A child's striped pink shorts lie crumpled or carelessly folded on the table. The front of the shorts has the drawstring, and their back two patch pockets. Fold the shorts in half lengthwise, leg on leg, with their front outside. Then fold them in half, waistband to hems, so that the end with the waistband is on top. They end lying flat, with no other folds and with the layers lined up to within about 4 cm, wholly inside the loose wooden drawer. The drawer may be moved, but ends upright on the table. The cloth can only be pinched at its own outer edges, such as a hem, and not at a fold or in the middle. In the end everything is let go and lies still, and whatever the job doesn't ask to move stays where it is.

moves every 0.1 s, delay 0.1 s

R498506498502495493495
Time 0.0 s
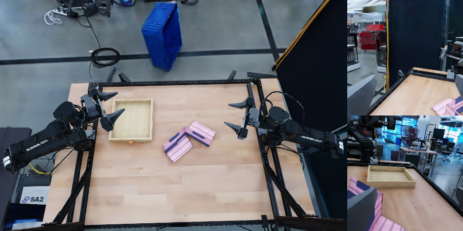C566 R558712350404503529529484594080 L447688355590491542542499409080

R496513496504490486495
R493521493506483478489
R492526491507480473492
R492528491508477469487
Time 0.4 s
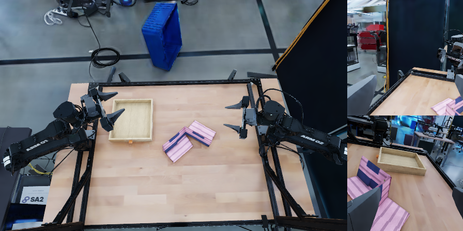C566 R557717349404523515509475596071 L447688355590491542542499409080

R492530490509475467490
R492532490510475466485
R492531490510475466490
R493532492509476466486
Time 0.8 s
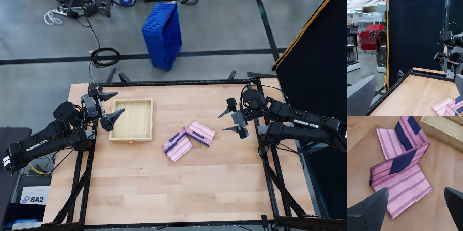C566 R554730344424564489463470588054 L447688355590491542542499409080

R493531493510476466491
R493532493509477468487
R493531493509478469491
R495532495507482476491
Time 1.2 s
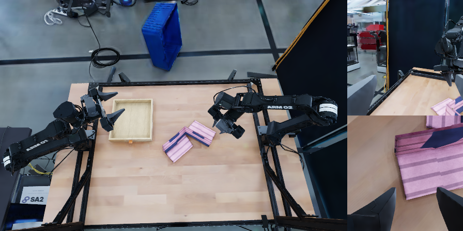C566 R551744341472594480423491564036 L447688355590491542542499409080

R496532497505486481495
R498529499503493490500
R499524499501497495500
R501514500
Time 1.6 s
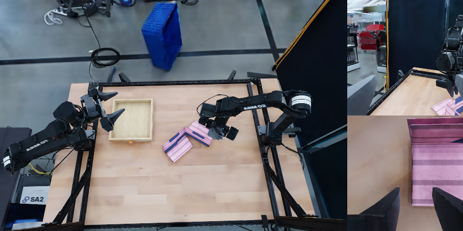C566 R551755340492598482415503552031 L447688355590491542542499409080

R500504501
R499500500
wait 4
R499502499
R498503498
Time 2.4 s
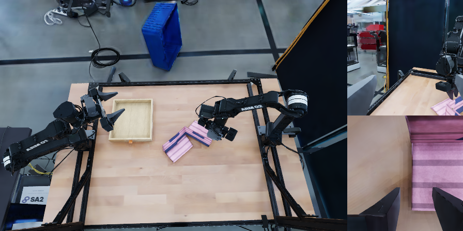C566 R551757340493598482415504552031 L447688355590491542542499409080

R498504498501500501500
R499503499
R500504499
R500504500
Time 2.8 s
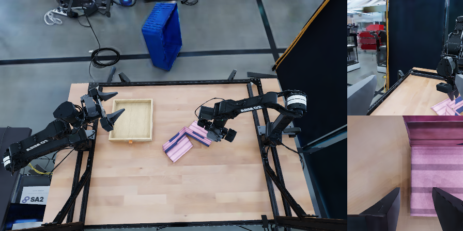C566 R550758339492598483415502552031 L447688355590491542542499409080

R501505500
R501504500
R501505500
R500505500
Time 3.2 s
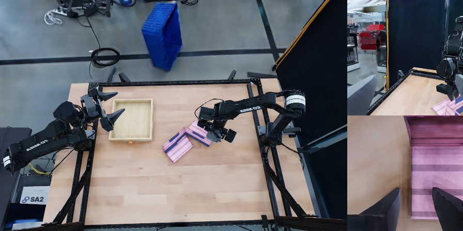C566 R550759339492598483415502552031 L447688355590491542542499409080

R500506500
R500504500
R500500500
hold
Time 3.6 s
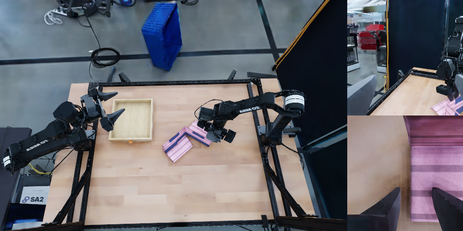C566 R550761339492598483415502552031 L447688355590491542542499409080

R500500501
hold
R500499500
hold
R500499500500500501469
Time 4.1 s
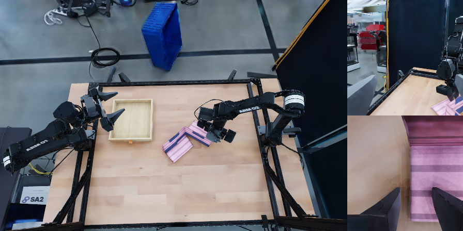C566 R550760339492598483415502552031 L447688355590491542542499409080

R500499500500500501469
R501500500500500500481
R500500500500500500488
R500500500500500500488
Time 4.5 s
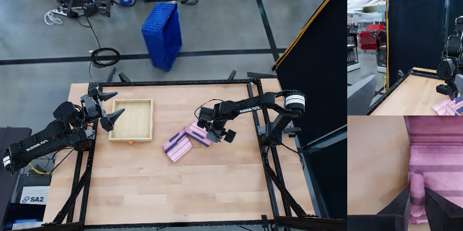C566 R550760339491598483415502552012 L447688355590491542542499409080

R500500500500500500488
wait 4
R500497499499505499490
R499493498499511498490
R499490498498515498490
R498489498498515498490
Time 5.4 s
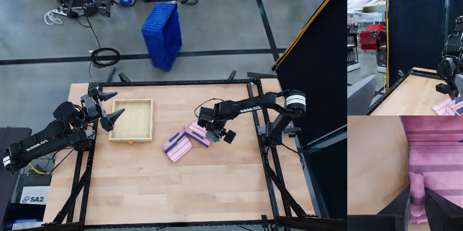C566 R550758338491598483422504562012 L447688355590491542542499409080

R497488498497517497490
R497487497496520497490
R495485495495523497490
R494483494494525496490
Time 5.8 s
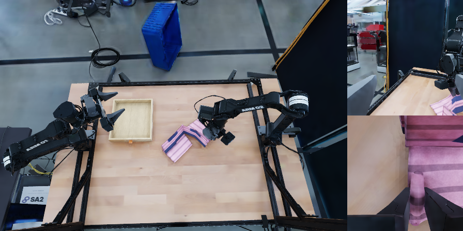C566 R548753337491598481441510580012 L447688355590491542542499409080

R493482494493528496490 L501500499501501500500
R492481493492529496490 L503500497502501501500
R491482492491529495490 L507502494505502502500
R490482492490528495490 L509502491508504503500
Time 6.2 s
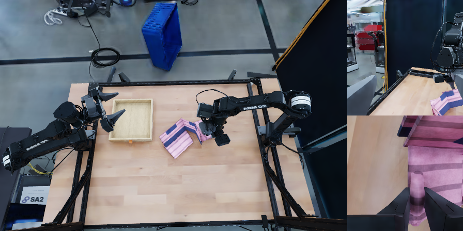C566 R545747335488597477473519594012 L448688354591491540540501408080

R489481491490528496490 L513503487511505504494
R488482491490528496490 L517503483513507505494
R487482491490528496490 L521504479516509506491
R487482490489528496490 L522504478519509506494
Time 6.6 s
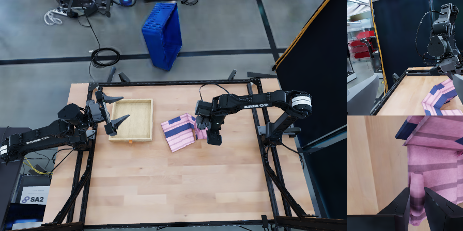C566 R540739331483594470517533593012 L454690348595491530531521407073

R487482490489528497490 L524504476520510507492
R486480490489528497490 L524505476520510507494
R486480490488528498490 L523504477519510507492
R485478489488527499490 L523505477518509507495
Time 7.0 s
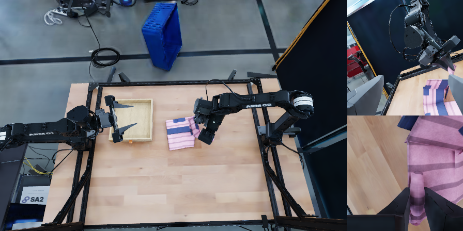C566 R535732327474590465552543574012 L464692338599495513514548414063

R484478488488527500490 L519502481516508505494
R483477488488527501490 L516503483514507504500
R482475488488527503490 L512502490510504503500
R482474487488527503490 L509500491507504502500
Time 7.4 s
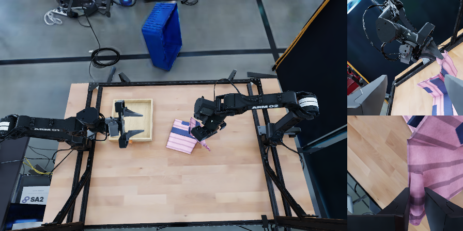C566 R528723322459584464574553542012 L471694331600501503501565424058

R480473486488526505490 L505500495504502502500
R479472486487527506490 L502500497
R479471486487526508490
R479469486487526509490
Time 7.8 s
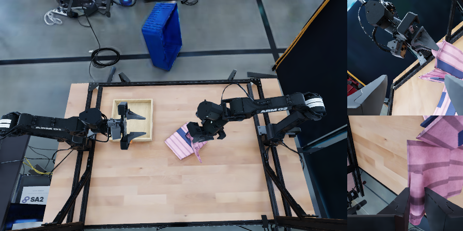C566 R520712317441575470578563503012 L472694330600503501498567426058

R480466486488525510490
R481464487488524511490
R481460488488523514490
R482458489488522516490
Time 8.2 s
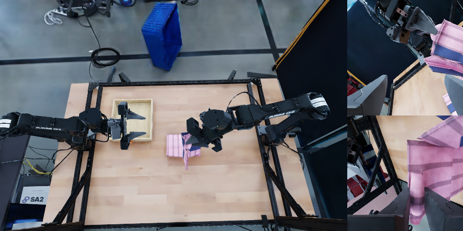C566 R511699311422561484562572469012 L472694330600503501499567426058

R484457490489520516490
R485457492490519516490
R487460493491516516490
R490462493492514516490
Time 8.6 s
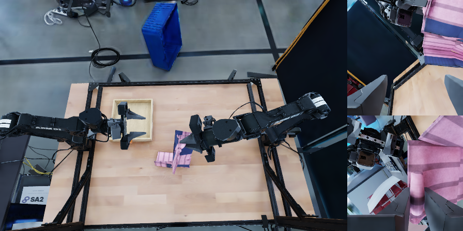C566 R505682307408540500534578447007 L472694330600503501499567426058

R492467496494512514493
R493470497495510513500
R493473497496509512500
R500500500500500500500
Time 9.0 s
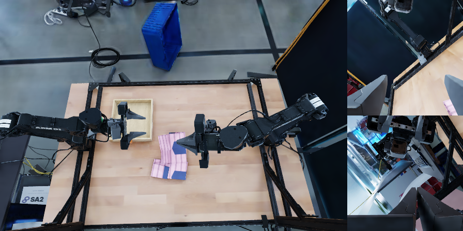C566 R501670305403522512510579439000 L472694330600503501499567426058

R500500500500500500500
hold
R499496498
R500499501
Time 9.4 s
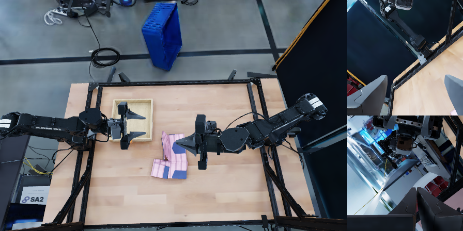C566 R501670305403521512510579439000 L472694330600503501499567426058

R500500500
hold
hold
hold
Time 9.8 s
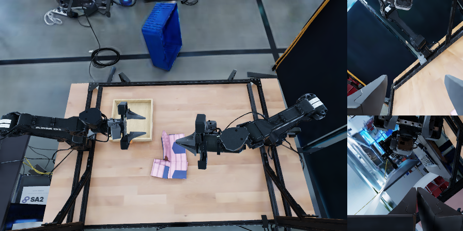C566 R501670305403522512510579439000 L472694330600503501499567426058

hold
R499510505508497499514
R499518510516494499506
R499531517527491499505
R499537520533489499500
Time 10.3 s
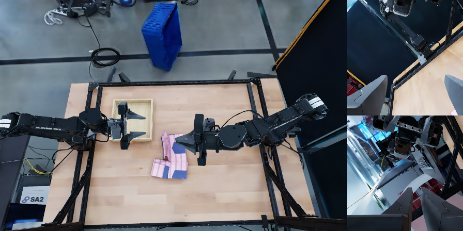C566 R501676309403521509515588456004 L472694330600503501499567426058

R498544523538488498505
R498546524540486498505
R498547524541486498508
R498547525541486498506
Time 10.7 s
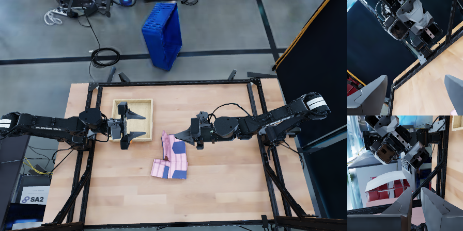C566 R501694319402522500522597510010 L472694330600503501499567426058

R498548524541486498507
R498548525541486498505
R499547524541486498507
R498547524542486498505
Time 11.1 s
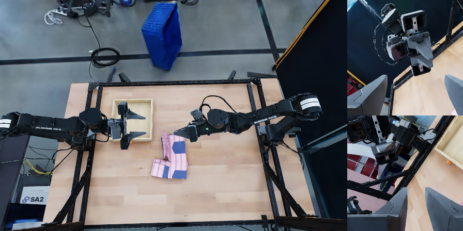C566 R500713329404527492516575564019 L472694330600503501499567426058

R498548525541486498507
R498547525541486498505
R498547523538487498507
R497546521535488499505
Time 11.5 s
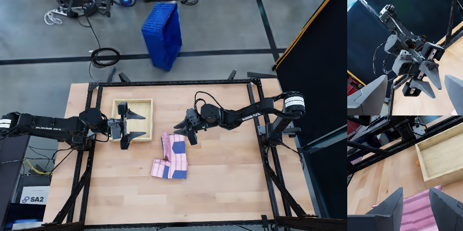C566 R500731339407535489500529596027 L472694330600503501499567426058

R494542515526490499500
R493539511520493499500
R492530505510496499500
R493524502505498500500
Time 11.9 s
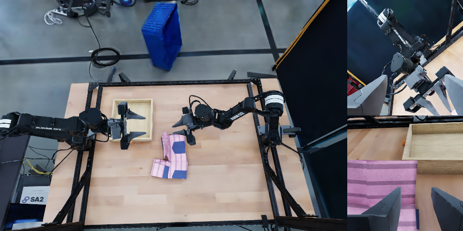C566 R498746343409540489490503599029 L472694330600503501499567426058

R495511501
R498504500
hold
hold
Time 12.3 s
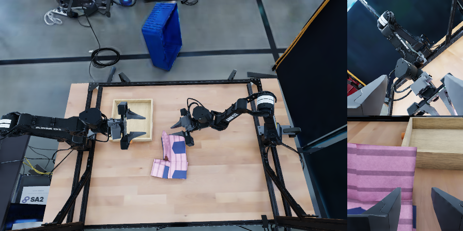C566 R497750344409540489489501599029 L472694330600503501499567426058

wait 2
R496499499
R492500498
R487500498
R485500497
R486500496
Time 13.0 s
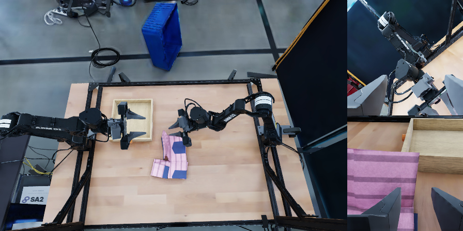C566 R492750343409539489488501599029 L472694330600503501499567426058

R488500497
R494500499
hold
hold
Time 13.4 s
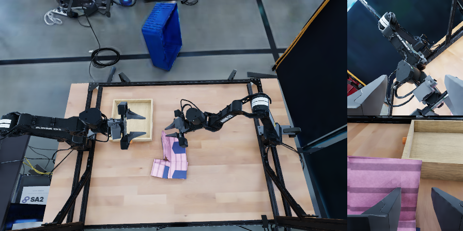C566 R489750342409540489488501599029 L472694330600503501499567426058

hold
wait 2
R499501499
R498502498
R498500498500500500470
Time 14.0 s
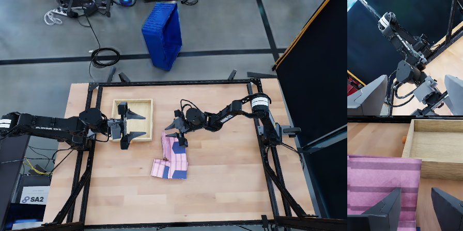C566 R489751342409540489488501599029 L472694330600503501499567426058

R499499499500500500470
R499500500500500500482
R499499500500500500488
R500499500500500500488
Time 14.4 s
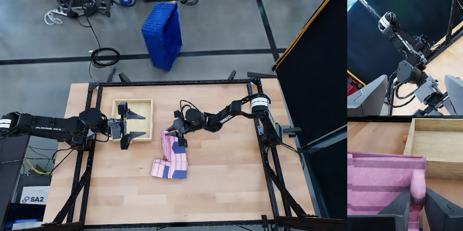C566 R489751341409540489488501599012 L472694330600503501499567426058

R500499500500500500488
hold
hold
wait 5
R501492498505500503490
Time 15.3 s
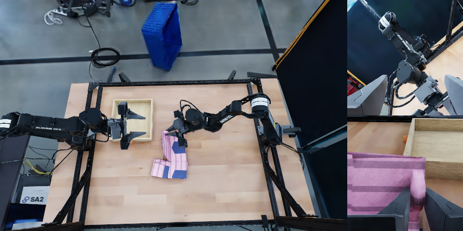C566 R489751341409540489488501599012 L472694330600503501499567426058

R502484495510500505490
R504478491513499506490
R504475489515499507490
R506468486518499508490
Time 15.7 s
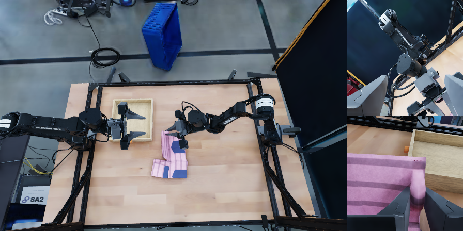C566 R490743338406534493487484598012 L472694330600503501499567426058

R507464482520498509490
R508456478522498510490
R510452475523499511490
R511447472522499511490
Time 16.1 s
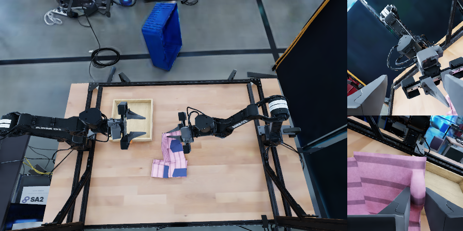C566 R492728331403524498488458590012 L472694330600503501499567426058

R511446471521499510490
R511443470518499508490
R511441471515499507490
R510441473512499506490
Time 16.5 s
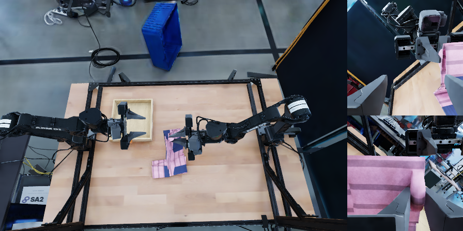C566 R496703318401510500493431573012 L472694330600503501499567426058

R509441475510499505490
R508445478507500503490
R507449481505500502490
R506457486503500502490
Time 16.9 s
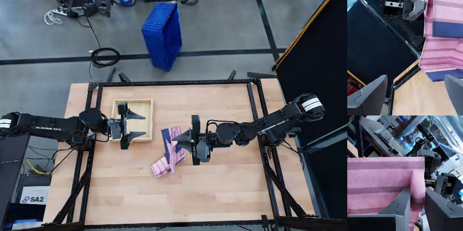C566 R499681309400505500496424565012 L472694330600503501499567426058

R505462488
R504467491
R503470493
R501483496
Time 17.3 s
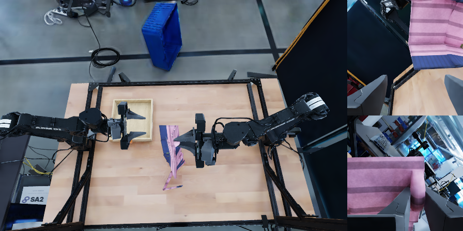C566 R500669305400504500497423563012 L472694330600503501499567426058

R500494499
hold
hold
hold
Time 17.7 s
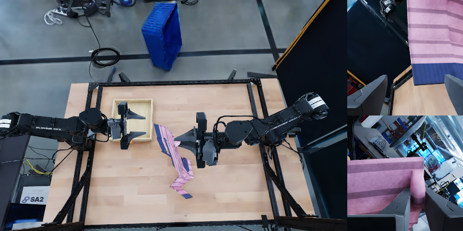C566 R500666304400504500497423563012 L472694330600503501499567426058

hold
hold
hold
hold
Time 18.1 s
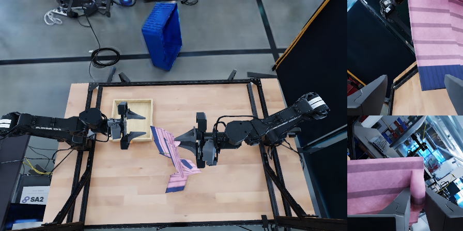C566 R500666304400504500497423563012 L472694330600503501499567426058

hold
hold
hold
hold
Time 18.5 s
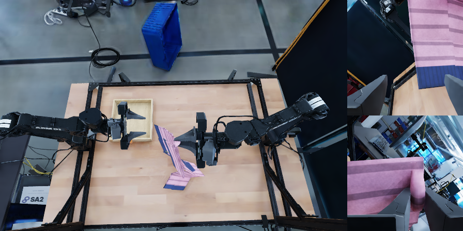C566 R500666304400504500497423563012 L472694330600503501499567426058

hold
hold
hold
hold
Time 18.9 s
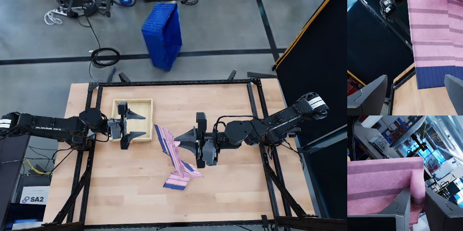C566 R500666304400504500497423563012 L472694330600503501499567426058

hold
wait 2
L504501498501493500494
L509502498502486501494
L513504496503477501489
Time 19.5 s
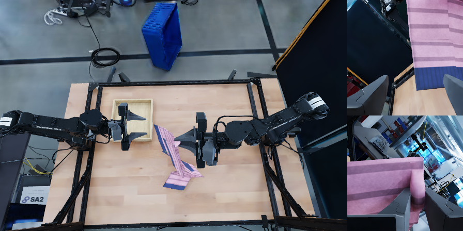C566 R500666304400504500497423563011 L474695330599504510505568427053

L515504496504471501492
L517505495504470501489
L517504499504471501493
L516504500503479501493
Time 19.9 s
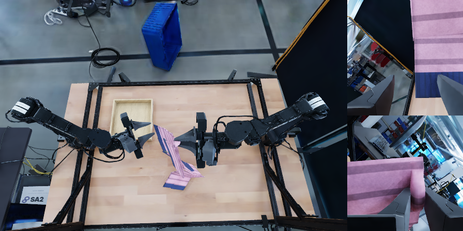C566 R500666304400504500497423563011 L480696328590503544528573438041

L514502503502485500500
L513501505501493500500
L512501507
L511501508
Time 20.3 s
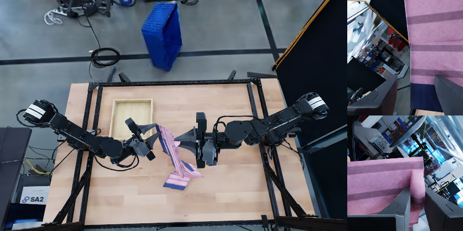C566 R500666304400504500497423563011 L485697330581501559538575446037

L511501507
L509500506
L507500505
L504500503500500500463
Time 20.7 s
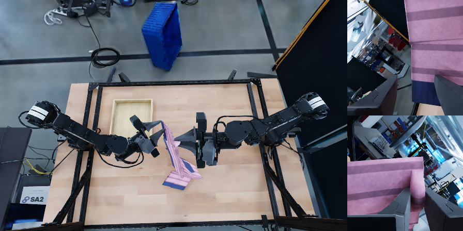C566 R500666304400504500497423563011 L489697333581501559538575446037

L502501500500500500463
L501500499500500500477
L500500500500500500489
L500499500500500500489
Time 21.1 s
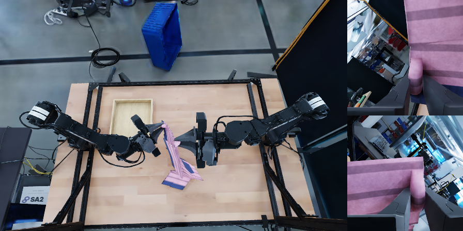C566 R500666304400504500497423563011 L490697333581502559538575446012

L500501499500500500489
hold
hold
hold
hold
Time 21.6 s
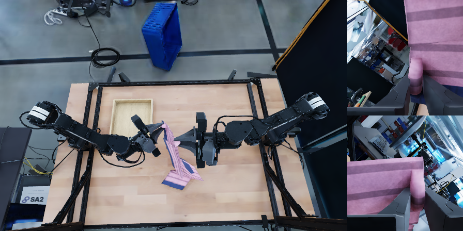C566 R500666304400504500497423563011 L490697333581501559538575446012

R504498492506500500490 L504492498505502502490
R509496485510500500490 L508483496509504504490
R512495478514500500490 L512474493513506505490
R513495477516500500490 L514471491516507505490
R516495473520500500490 L517465490519509505490
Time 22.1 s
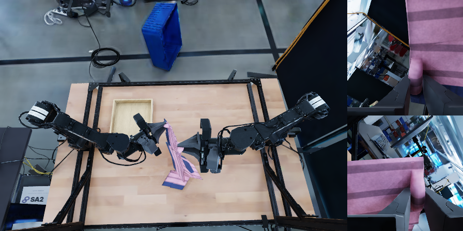C566 R504665296400504500496413549011 L494689330585498553529585456011

R518496471523500500490 L520461488522510507490
R518498471524500501490 L521458488523510507490
R517500473525500501490 L522459487524511508490
R515505477526500500490 L522461486525511508490
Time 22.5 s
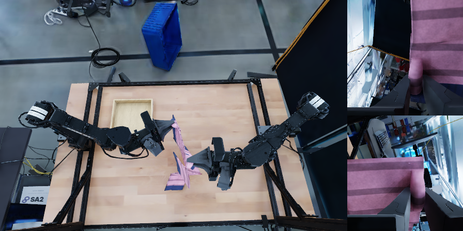C566 R511663285400503499497402517011 L503673326592493538515597482011

R514507480526500500490 L522463487525511508490
R514510485526500500490 L522467486525511508490
R513511490526500500490 L521468487525511508490
R512513495525500500490 L521471487524510508490
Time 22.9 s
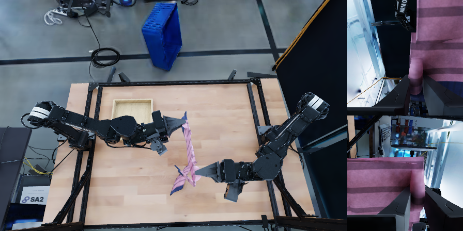C566 R517667278400503499497402480011 L512660320598494521503599514011

R512512498524500500490 L521472487523510507490
R511511500521500500490 L518477489520509506490
R509510501519500501490 L515480491518508506490
R508509502515500501490 L513485493515506505490
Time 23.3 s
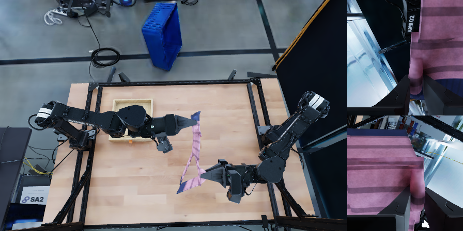C566 R521671278400503499498412452011 L520651316600501506497591541011

R507507503513500500490 L512488493513506504490
R504503502507500500514 L506493496506503502490
L501497498
hold
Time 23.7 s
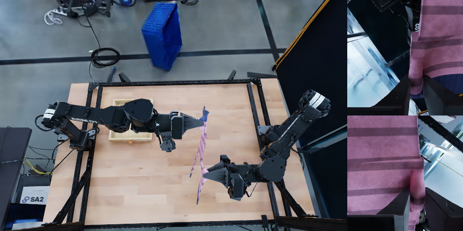C566 R523673279400502499499418442022 L523649314600504501496586551011

R500500500500500500492
R500501500500500500491
R500500500500500500494
hold
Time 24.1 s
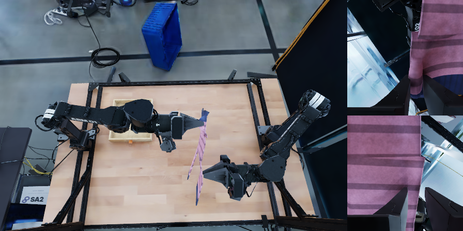C566 R523673279400503499499418442016 L523649314600504501496586551011

hold
hold
R500500500500500500515
R500500500500500500514
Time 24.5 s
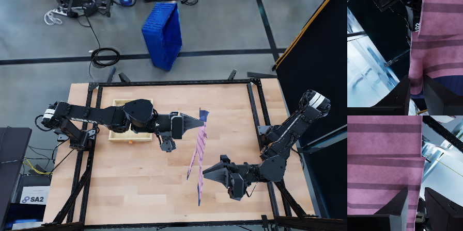C566 R523673279400503499498418442020 L523649314600504501496586551011

R500500500500500500509
hold
hold
hold
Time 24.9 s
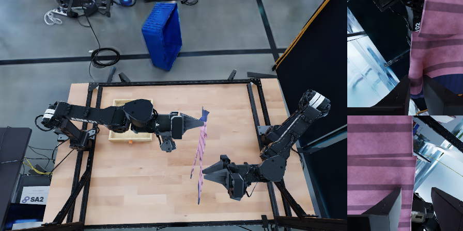C566 R523673279400503499498418442029 L523648314600504501496586551011

R511501502497501500500
R521501504495501500500
R529504512486501499500
R532505521477501499500
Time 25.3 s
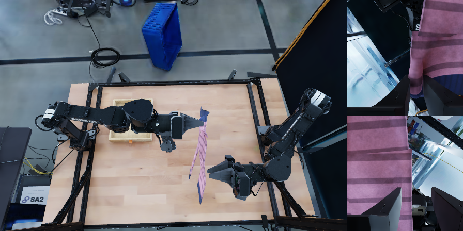C566 R530673281400502500498414449029 L523648314600504501496586551011

R532509530465501499500
R530511537457502498500
R528512542451502498500
R526512543449502498500
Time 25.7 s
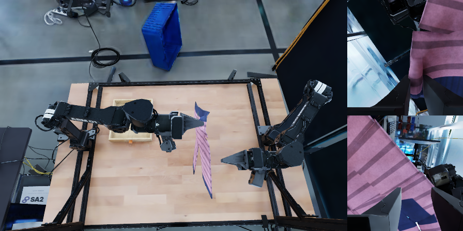C566 R541675293400504501496400495029 L523648314600504501496586551011

R526513543449502498500
R526513543448502498500
R525513543448502498500
R525513543448502498500
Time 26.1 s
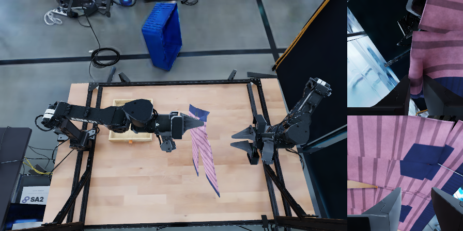C566 R553680313400508502496429570029 L523648314600504501496586551011

R524512540451502498500
R523511538455502498500
R519508530464501499500
R515508522471501499500
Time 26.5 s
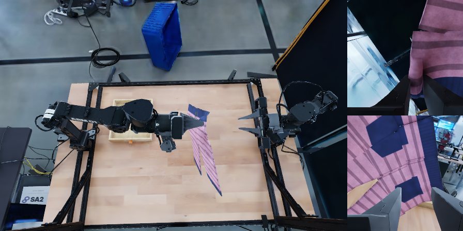C566 R561683327400510502499479598029 L523648314600504501496586551011

R508505511485500499500
R502502504495500499500
hold
hold
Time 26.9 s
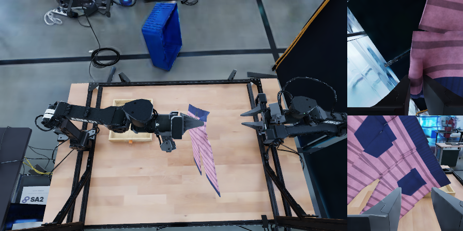C566 R564685331401511500499499600029 L523648314600504501496586551011

hold
hold
hold
hold
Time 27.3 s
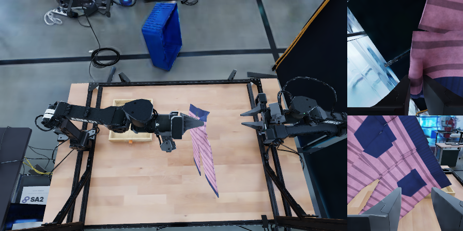C566 R564685331401511500499499600029 L523648314600504501496586551011

hold
hold
hold
hold
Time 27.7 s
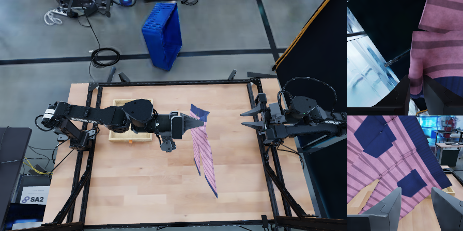C566 R564685331401511500499499600029 L523648314600504501496586551011

hold
hold
hold
hold
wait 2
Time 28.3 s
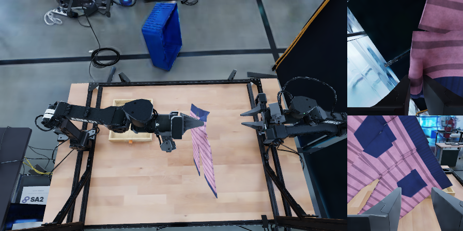C566 R564685331401511500499499600029 L523648314600504501496586551011

hold
hold
hold
hold
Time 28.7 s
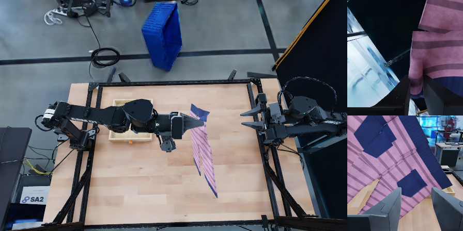C566 R564685331401511500499499600029 L523648314600504501496586551011

hold
hold
hold
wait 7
L514501500501502497490
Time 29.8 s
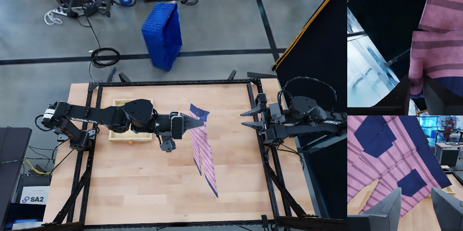C566 R564685331401511500499499600029 L523648314600504501496586551011

L527500499500504494490
L542502500500505491490
L549502500500507490490
L542508500500506492490
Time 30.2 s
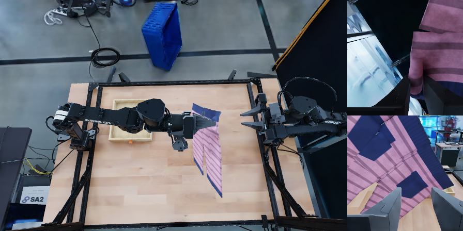C566 R564685331401511500499499600029 L538649314600493495508586550011

L532513501499504495490
L508524501498500502490
L490531502497498507490
L469539503496496513490
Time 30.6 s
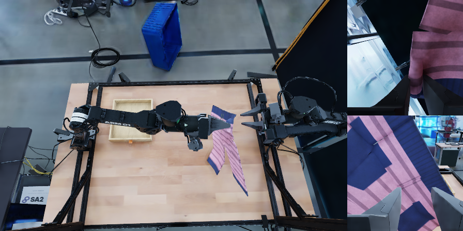C566 R564685331401511500499499600029 L543659315600494493508587548011

L456543505495494517490
L449545507495493519490
L450547507495493519490
L450547509494493517490
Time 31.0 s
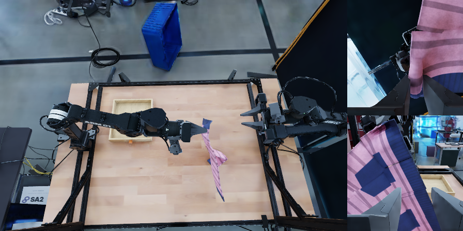C566 R564685331401511500499499600029 L526673317599515501486589543011

L451547512493493516490
L452549514493493516490
L453549515493492516490
L455550517492492515490
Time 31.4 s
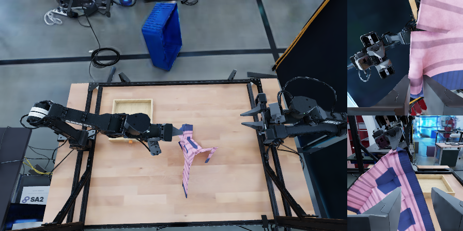C566 R564685331401511500499499600029 L503693322591539509460586531011

L455551518491492514490
L458552520490491514490
L461552521490490514490
L466548523490489513490
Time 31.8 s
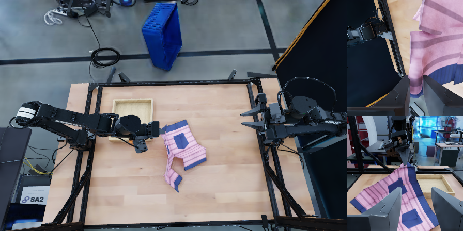C566 R564685331401511500499499600029 L486713330580558515441579513011

L470545523490490513490
L477536520491491511490
L483530517493493510490
L492516508496497505490
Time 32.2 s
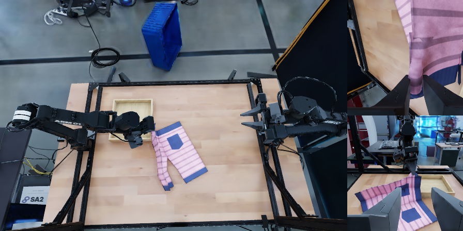C566 R564685331401511500499499600029 L476727338569571517429570495011

L497507503
hold
hold
hold
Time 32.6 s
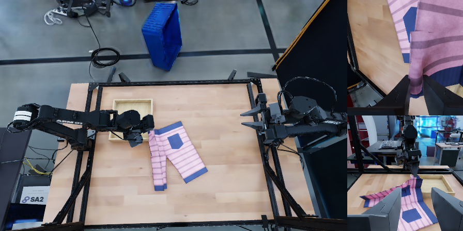C566 R564685331401511500499499600029 L475729339567572516428569493011

L506496504498498500490
L513493507495496500490
L525494514495493499490
L535496517496491499490
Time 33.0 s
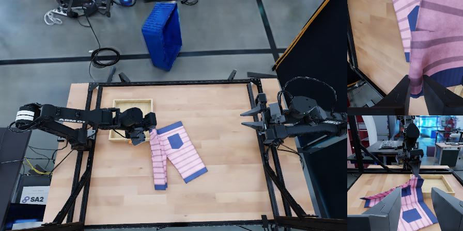C566 R564685331401511500499499600029 L480727342566573516428568487011

L544505521497490500490
L549512523499489500490
L548525523499490502490
L545531520499492504490
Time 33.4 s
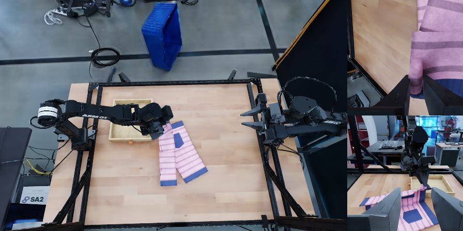C566 R564685331401511500499499600029 L498732351563574524430567475011

L537538517499496505490
L531540514498498505490
L522536510498499503490
L516530507499499502490
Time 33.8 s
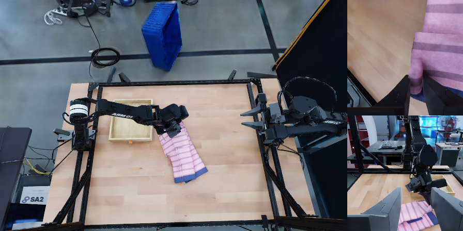C566 R564685331401511500499499600029 L510748357557579525427562470011

L508516503
L503505501
hold
hold
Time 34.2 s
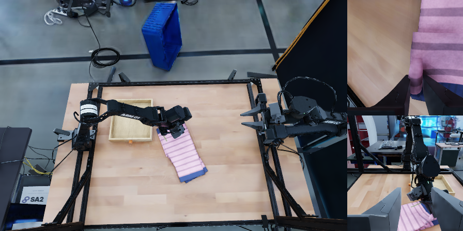C566 R564685331401511500499499600029 L512753357556579525427561470011

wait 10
L500499499500500500514
hold
hold
L501499500500500500492
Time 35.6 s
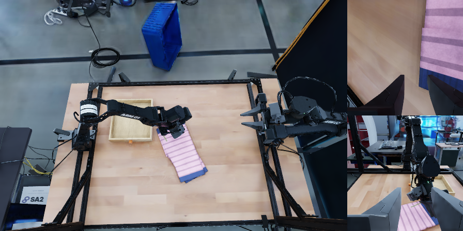C566 R564685331401511500499499600029 L512753357556579525427561470023

L500500500500500500491
L500500500500500500494
hold
hold
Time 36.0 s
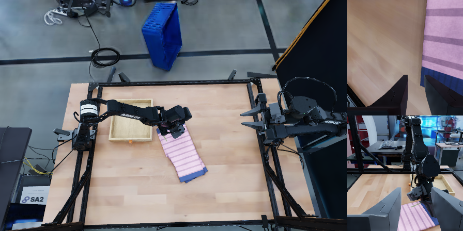C566 R564685331401511500499499600029 L512752357556579525427561470016

hold
L500500500500500500514
L499501500500500500515
L500500500500500500509
hold
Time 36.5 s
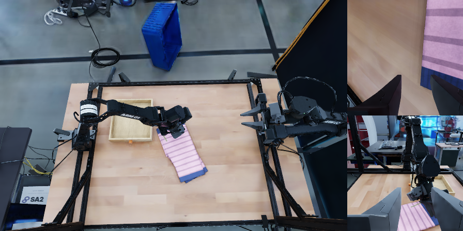C566 R564685331401511500499499600029 L512753357556579525427561470029

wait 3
L496488498
L493477497499499500500
L489472497496493500500
L485474497493487501500
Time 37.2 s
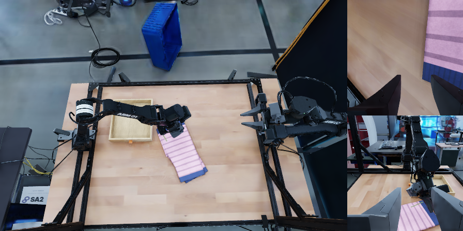C566 R564685331401511500499499600029 L510746356555580525427560467029

L483483497489478502500
L482492498485472503500
L480502499483467504500
L480506499482464503500
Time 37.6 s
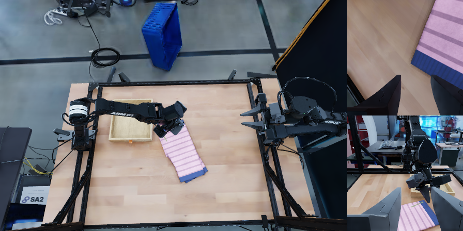C566 R564685331401511500499499600029 L503741355542587527444548433029

L480509499481463504500
L481509498481464504500
L481509498481464504505
L481509498481464503505
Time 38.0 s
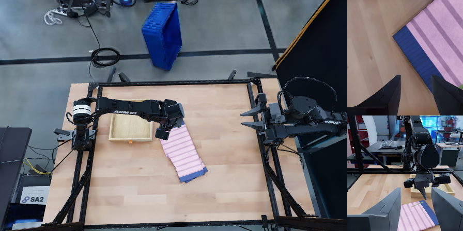C566 R564685331401511500499499600029 L494744354523595522485526405031

L481510498482465503500
L483512498483467503500
L487517498486475503500
L490520498490481502500
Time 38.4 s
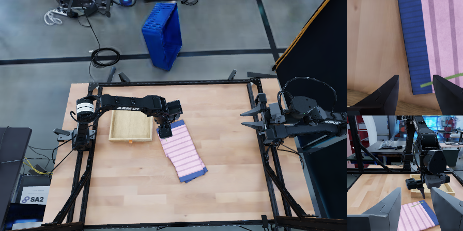C566 R564685331401511500499499600029 L487749354511599508530504405034

L494522499494490501500
L498521499497496500500
L500512500
L500503500
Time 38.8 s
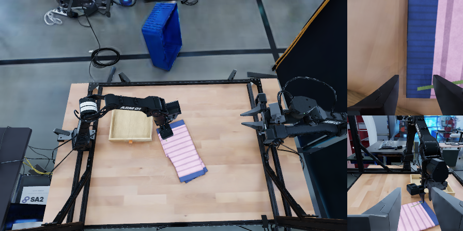C566 R564685331401511500499499600029 L486756353510599504538500408034

hold
hold
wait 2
L506500506501502500500
L510501511501505501500
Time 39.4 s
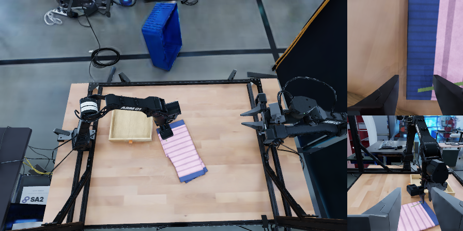C566 R564685331401511500499499600029 L487756354510599504538500407034

L508500509501504500500
L502500502
hold
hold
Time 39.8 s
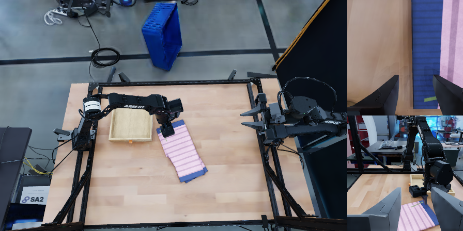C566 R564685331401511500499499600029 L488757356510599504534500406034

L500502500
L500505500499500501500
L500504500
L499505501
L500504500
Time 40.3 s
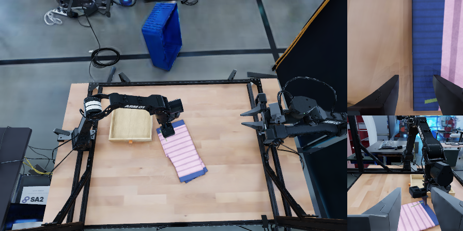C566 R564685331401511500499499600029 L488758356509600504534500406034

L500505500
L500504500
L500505500
L499506500
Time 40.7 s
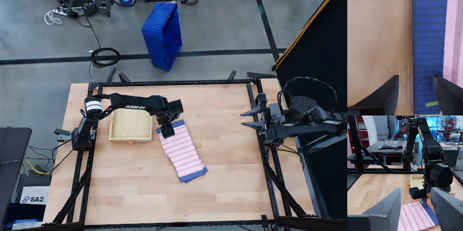C566 R564685331401511500499499600029 L488759356509600504534500406034

L499505500
L500504500
L500505500
L500505500
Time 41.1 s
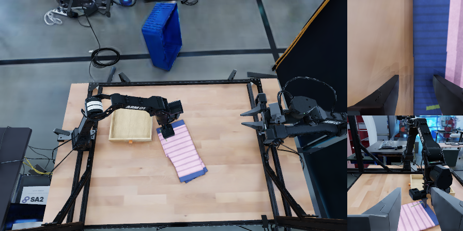C566 R564685331401511500499499600029 L488761356509599504534500406034

L500500500
L500500500
hold
hold
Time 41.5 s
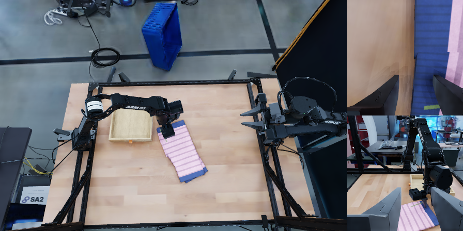C566 R564685331401511500499499600029 L489761356510599503534500406034

hold
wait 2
L500501500500500500466
L499501500500500500466
L499501501500500500478
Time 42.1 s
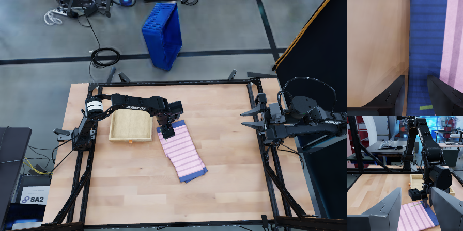C566 R564685331401511500499499600029 L489761356510599503534500406012

L499501500500500500488
L500501500500500500488
L500501500500500500488
L498493498505502502490
L497485496510504503490
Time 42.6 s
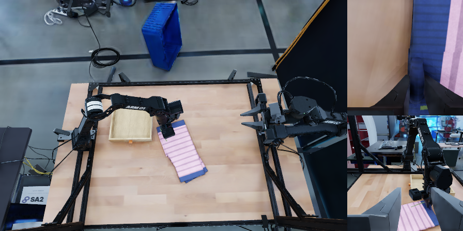C566 R564685331401511500499499600029 L489761356510599505534501406012

L497477494514507504490
L498472495516508503490
L498464492519510503490
L496458490521512504490
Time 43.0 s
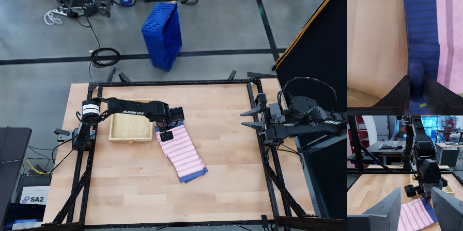C566 R564685331401511500499499600029 L487751353505597525522524405012

L497451488522515504490
L496447487523517504490
L497444485523519504490
L498442484523520503490
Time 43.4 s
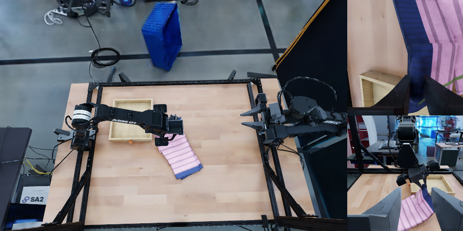C566 R564685331401511500499499600029 L486730348509585552497553415012

L499439486522521502490
L500437487522521501490
L499436489520522501490
L498436492518523501490
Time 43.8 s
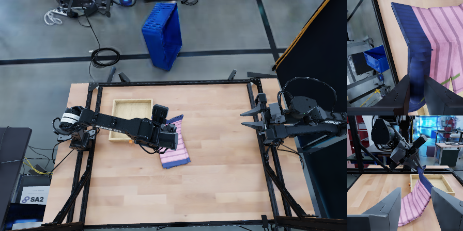C566 R564685331401511500499499600029 L487709343524569568475572435012

L494437497515524501490
L492437500512525501490
L488444503509527502490
L485450506506527502490
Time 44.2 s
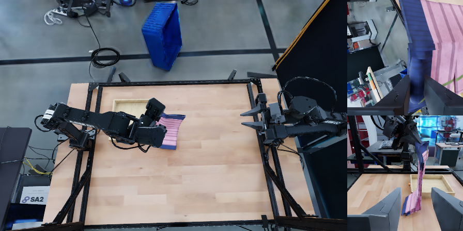C566 R564685331401511500499499600029 L485682342550556566453582465012

L481459511503528503490
L478465513501529503490
L477475513501530502490
L477481513500530501490
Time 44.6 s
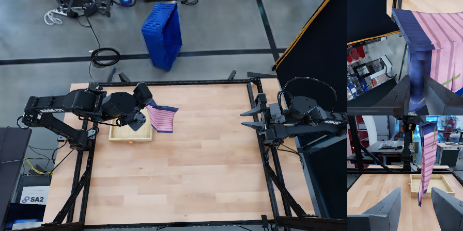C566 R564685331401511500499499600029 L477668347570558542441580488012

L478488513500528500490
L478492512500527499490
L481496509500523497490
L484498509501520497490
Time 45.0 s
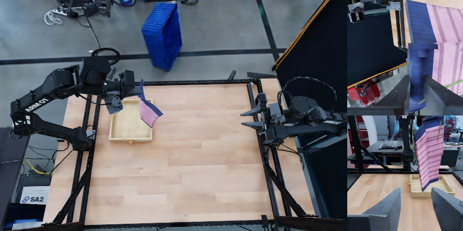C566 R564685331401511500499499600029 L469665352580558516440580505012

L487498506500517496490
L488497506501514496490
L494498502501508497490
L498498501
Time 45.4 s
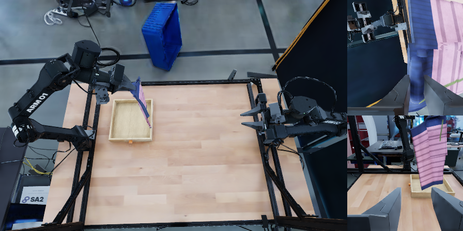C566 R564685331401511500499499600029 L464664354585553497448584518012

hold
hold
hold
hold
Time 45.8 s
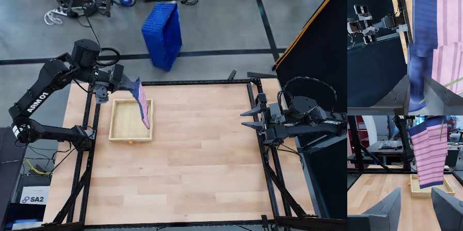C566 R564685331401511500499499600029 L464664355585553498448584517012

hold
hold
hold
hold
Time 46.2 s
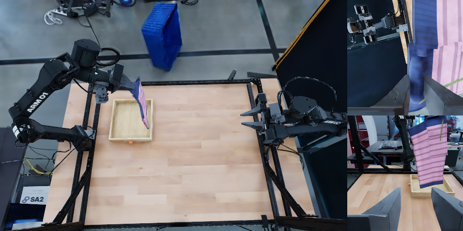C566 R564685331401511500499499600029 L464664355585553498448584518012

hold
hold
hold
hold
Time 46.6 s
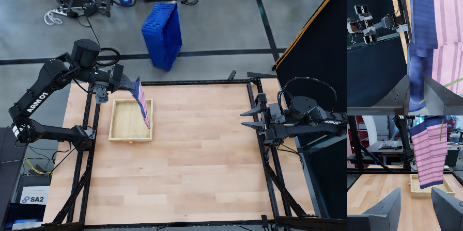C566 R564685331401511500499499600029 L464664355585553498448584518012

hold
hold
hold
hold
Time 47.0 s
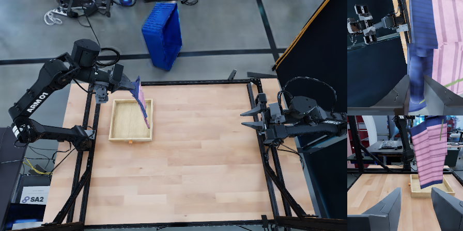C566 R564685331401511500499499600029 L464664355585553498448584518012

hold
hold
hold
hold
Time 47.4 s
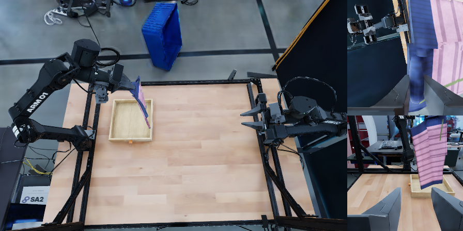C566 R564685331401511500499499600029 L464664355585553498448584518012

hold
hold
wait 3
L499508500500500502490
L497516500499499504490
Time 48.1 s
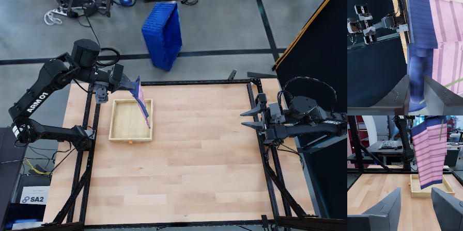C566 R564685331401511500499499600029 L464664355585553498448584517012

L493523501499498506490
L490527504499498507490
L485532507498498508490
L481534509497498508490
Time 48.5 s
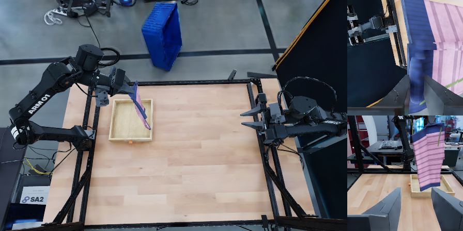C566 R564685331401511500499499600029 L460675356579561499440579514012

L475535511496499509490
L472534513495499510490
L469535514495499511490
L469535515495498512490
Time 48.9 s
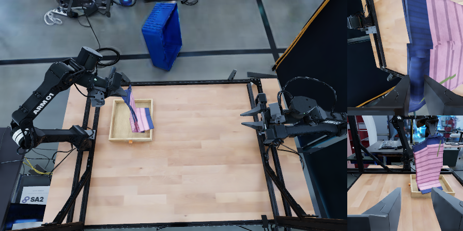C566 R564685331401511500499499600029 L449688361571570496430571508012

L469536515495498514490
L469537514495499515490
L470539514496499517490
L472539513496498518490
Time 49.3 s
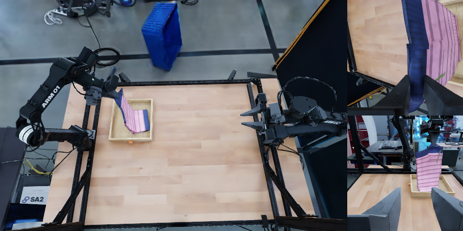C566 R564685331401511500499499600029 L436702366556583492417556503012

L482537511495498517490
L491535511495499516490
L506532509496500512490
L517529508497499508490
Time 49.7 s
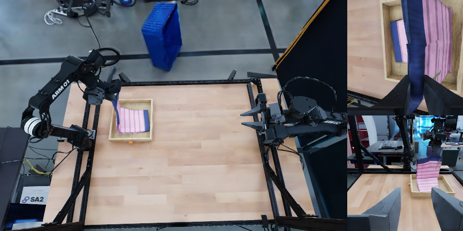C566 R564685331401511500499499600029 L432716371537592487407537500012

L531528505497499504490
L539527504
L542529502499500501490
L540532501499500502490
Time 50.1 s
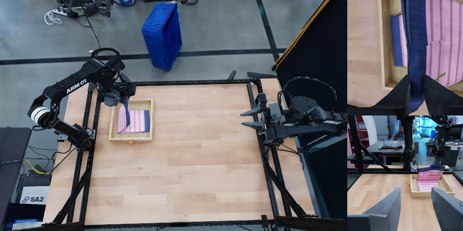C566 R564685331401511500499499600029 L447728372533593485406533498012

L536535500499500504490
L534536500500500505490
L528536500500500506490
L522535501500500507490
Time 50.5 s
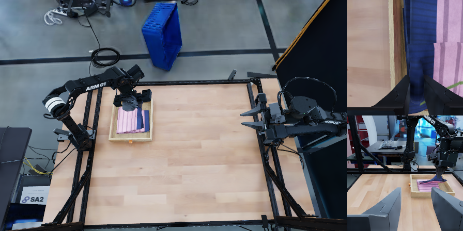C566 R564685331401511500499499600029 L460742372527595484404527498012

L514531501500500507490
L510527500500500507490
L505521500500500506490
L502517500500500505490
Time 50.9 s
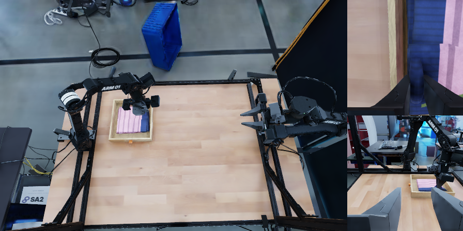C566 R564685331401511500499499600029 L464753372517597484402517498012

L500509500
L500503500
hold
hold
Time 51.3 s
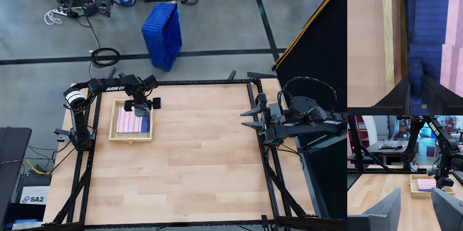C566 R564685331401511500499499600029 L464755372515598484401515499012

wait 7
L500500500500500500514
hold
L500500500500500500496
L500500500500500500488
L501500500500500500493
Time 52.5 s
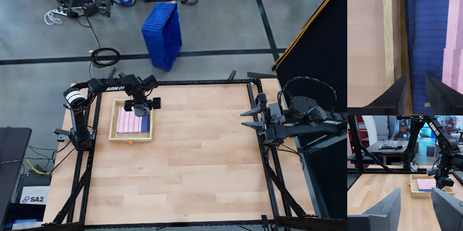C566 R564685331401511500499499600029 L464755372515598484401515499015

hold
hold
hold
L500500500500500500511
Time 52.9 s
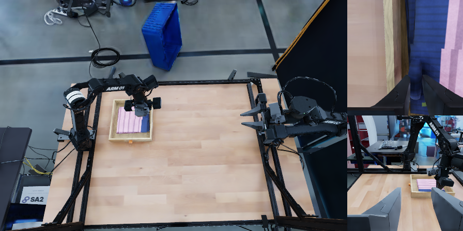C566 R564685331401511500499499600029 L464756372515598484401515499012

L500500500500500500511
L500500500500500500507
hold
hold
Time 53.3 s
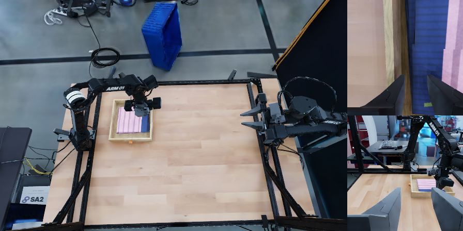C566 R564685331401511500499499600029 L464756372515598484401515499022

hold
L498487500
L496473500
L488459502
L480454503
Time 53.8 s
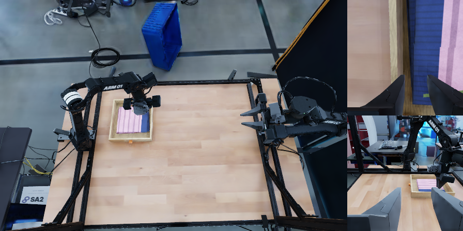C566 R564685331401511500499499600029 L462747372515598484401515498022

L468453504500500500507
L459454506500500499507
L454458506500500499509
L454462507501500500505
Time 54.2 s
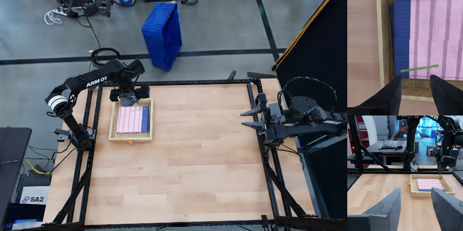C566 R564685331401511500499499600029 L450730375516597484401516498029

L461470505500500500506
L469476504
L484487502
L495495500
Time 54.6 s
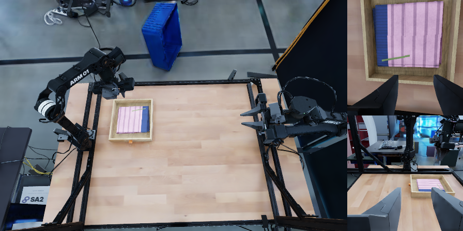C566 R564685331401511500499499600029 L435718377516597484401516498035

hold
hold
hold
hold
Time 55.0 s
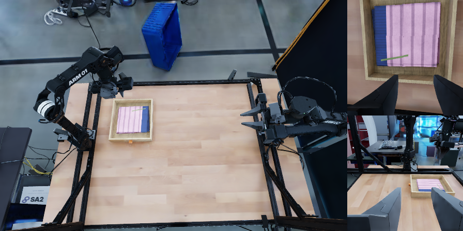C566 R564685331401511500499499600029 L435718377517597484401516498035

hold
hold
hold
hold
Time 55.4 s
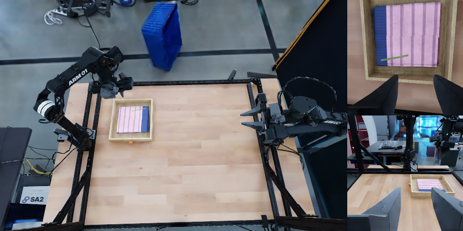C566 R564685331401511500499499600029 L435718377517597484401516498035

hold
hold
hold
hold
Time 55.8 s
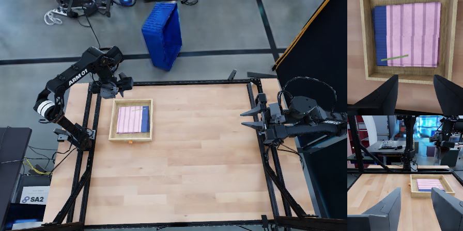C566 R564685331401511500499499600029 L435718377517597484401517498035

hold
hold
hold
hold
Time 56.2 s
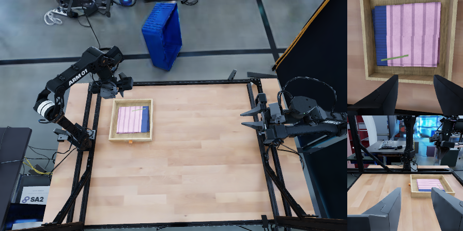C566 R564685331401511500499499600029 L435718377517597484401517498035

done
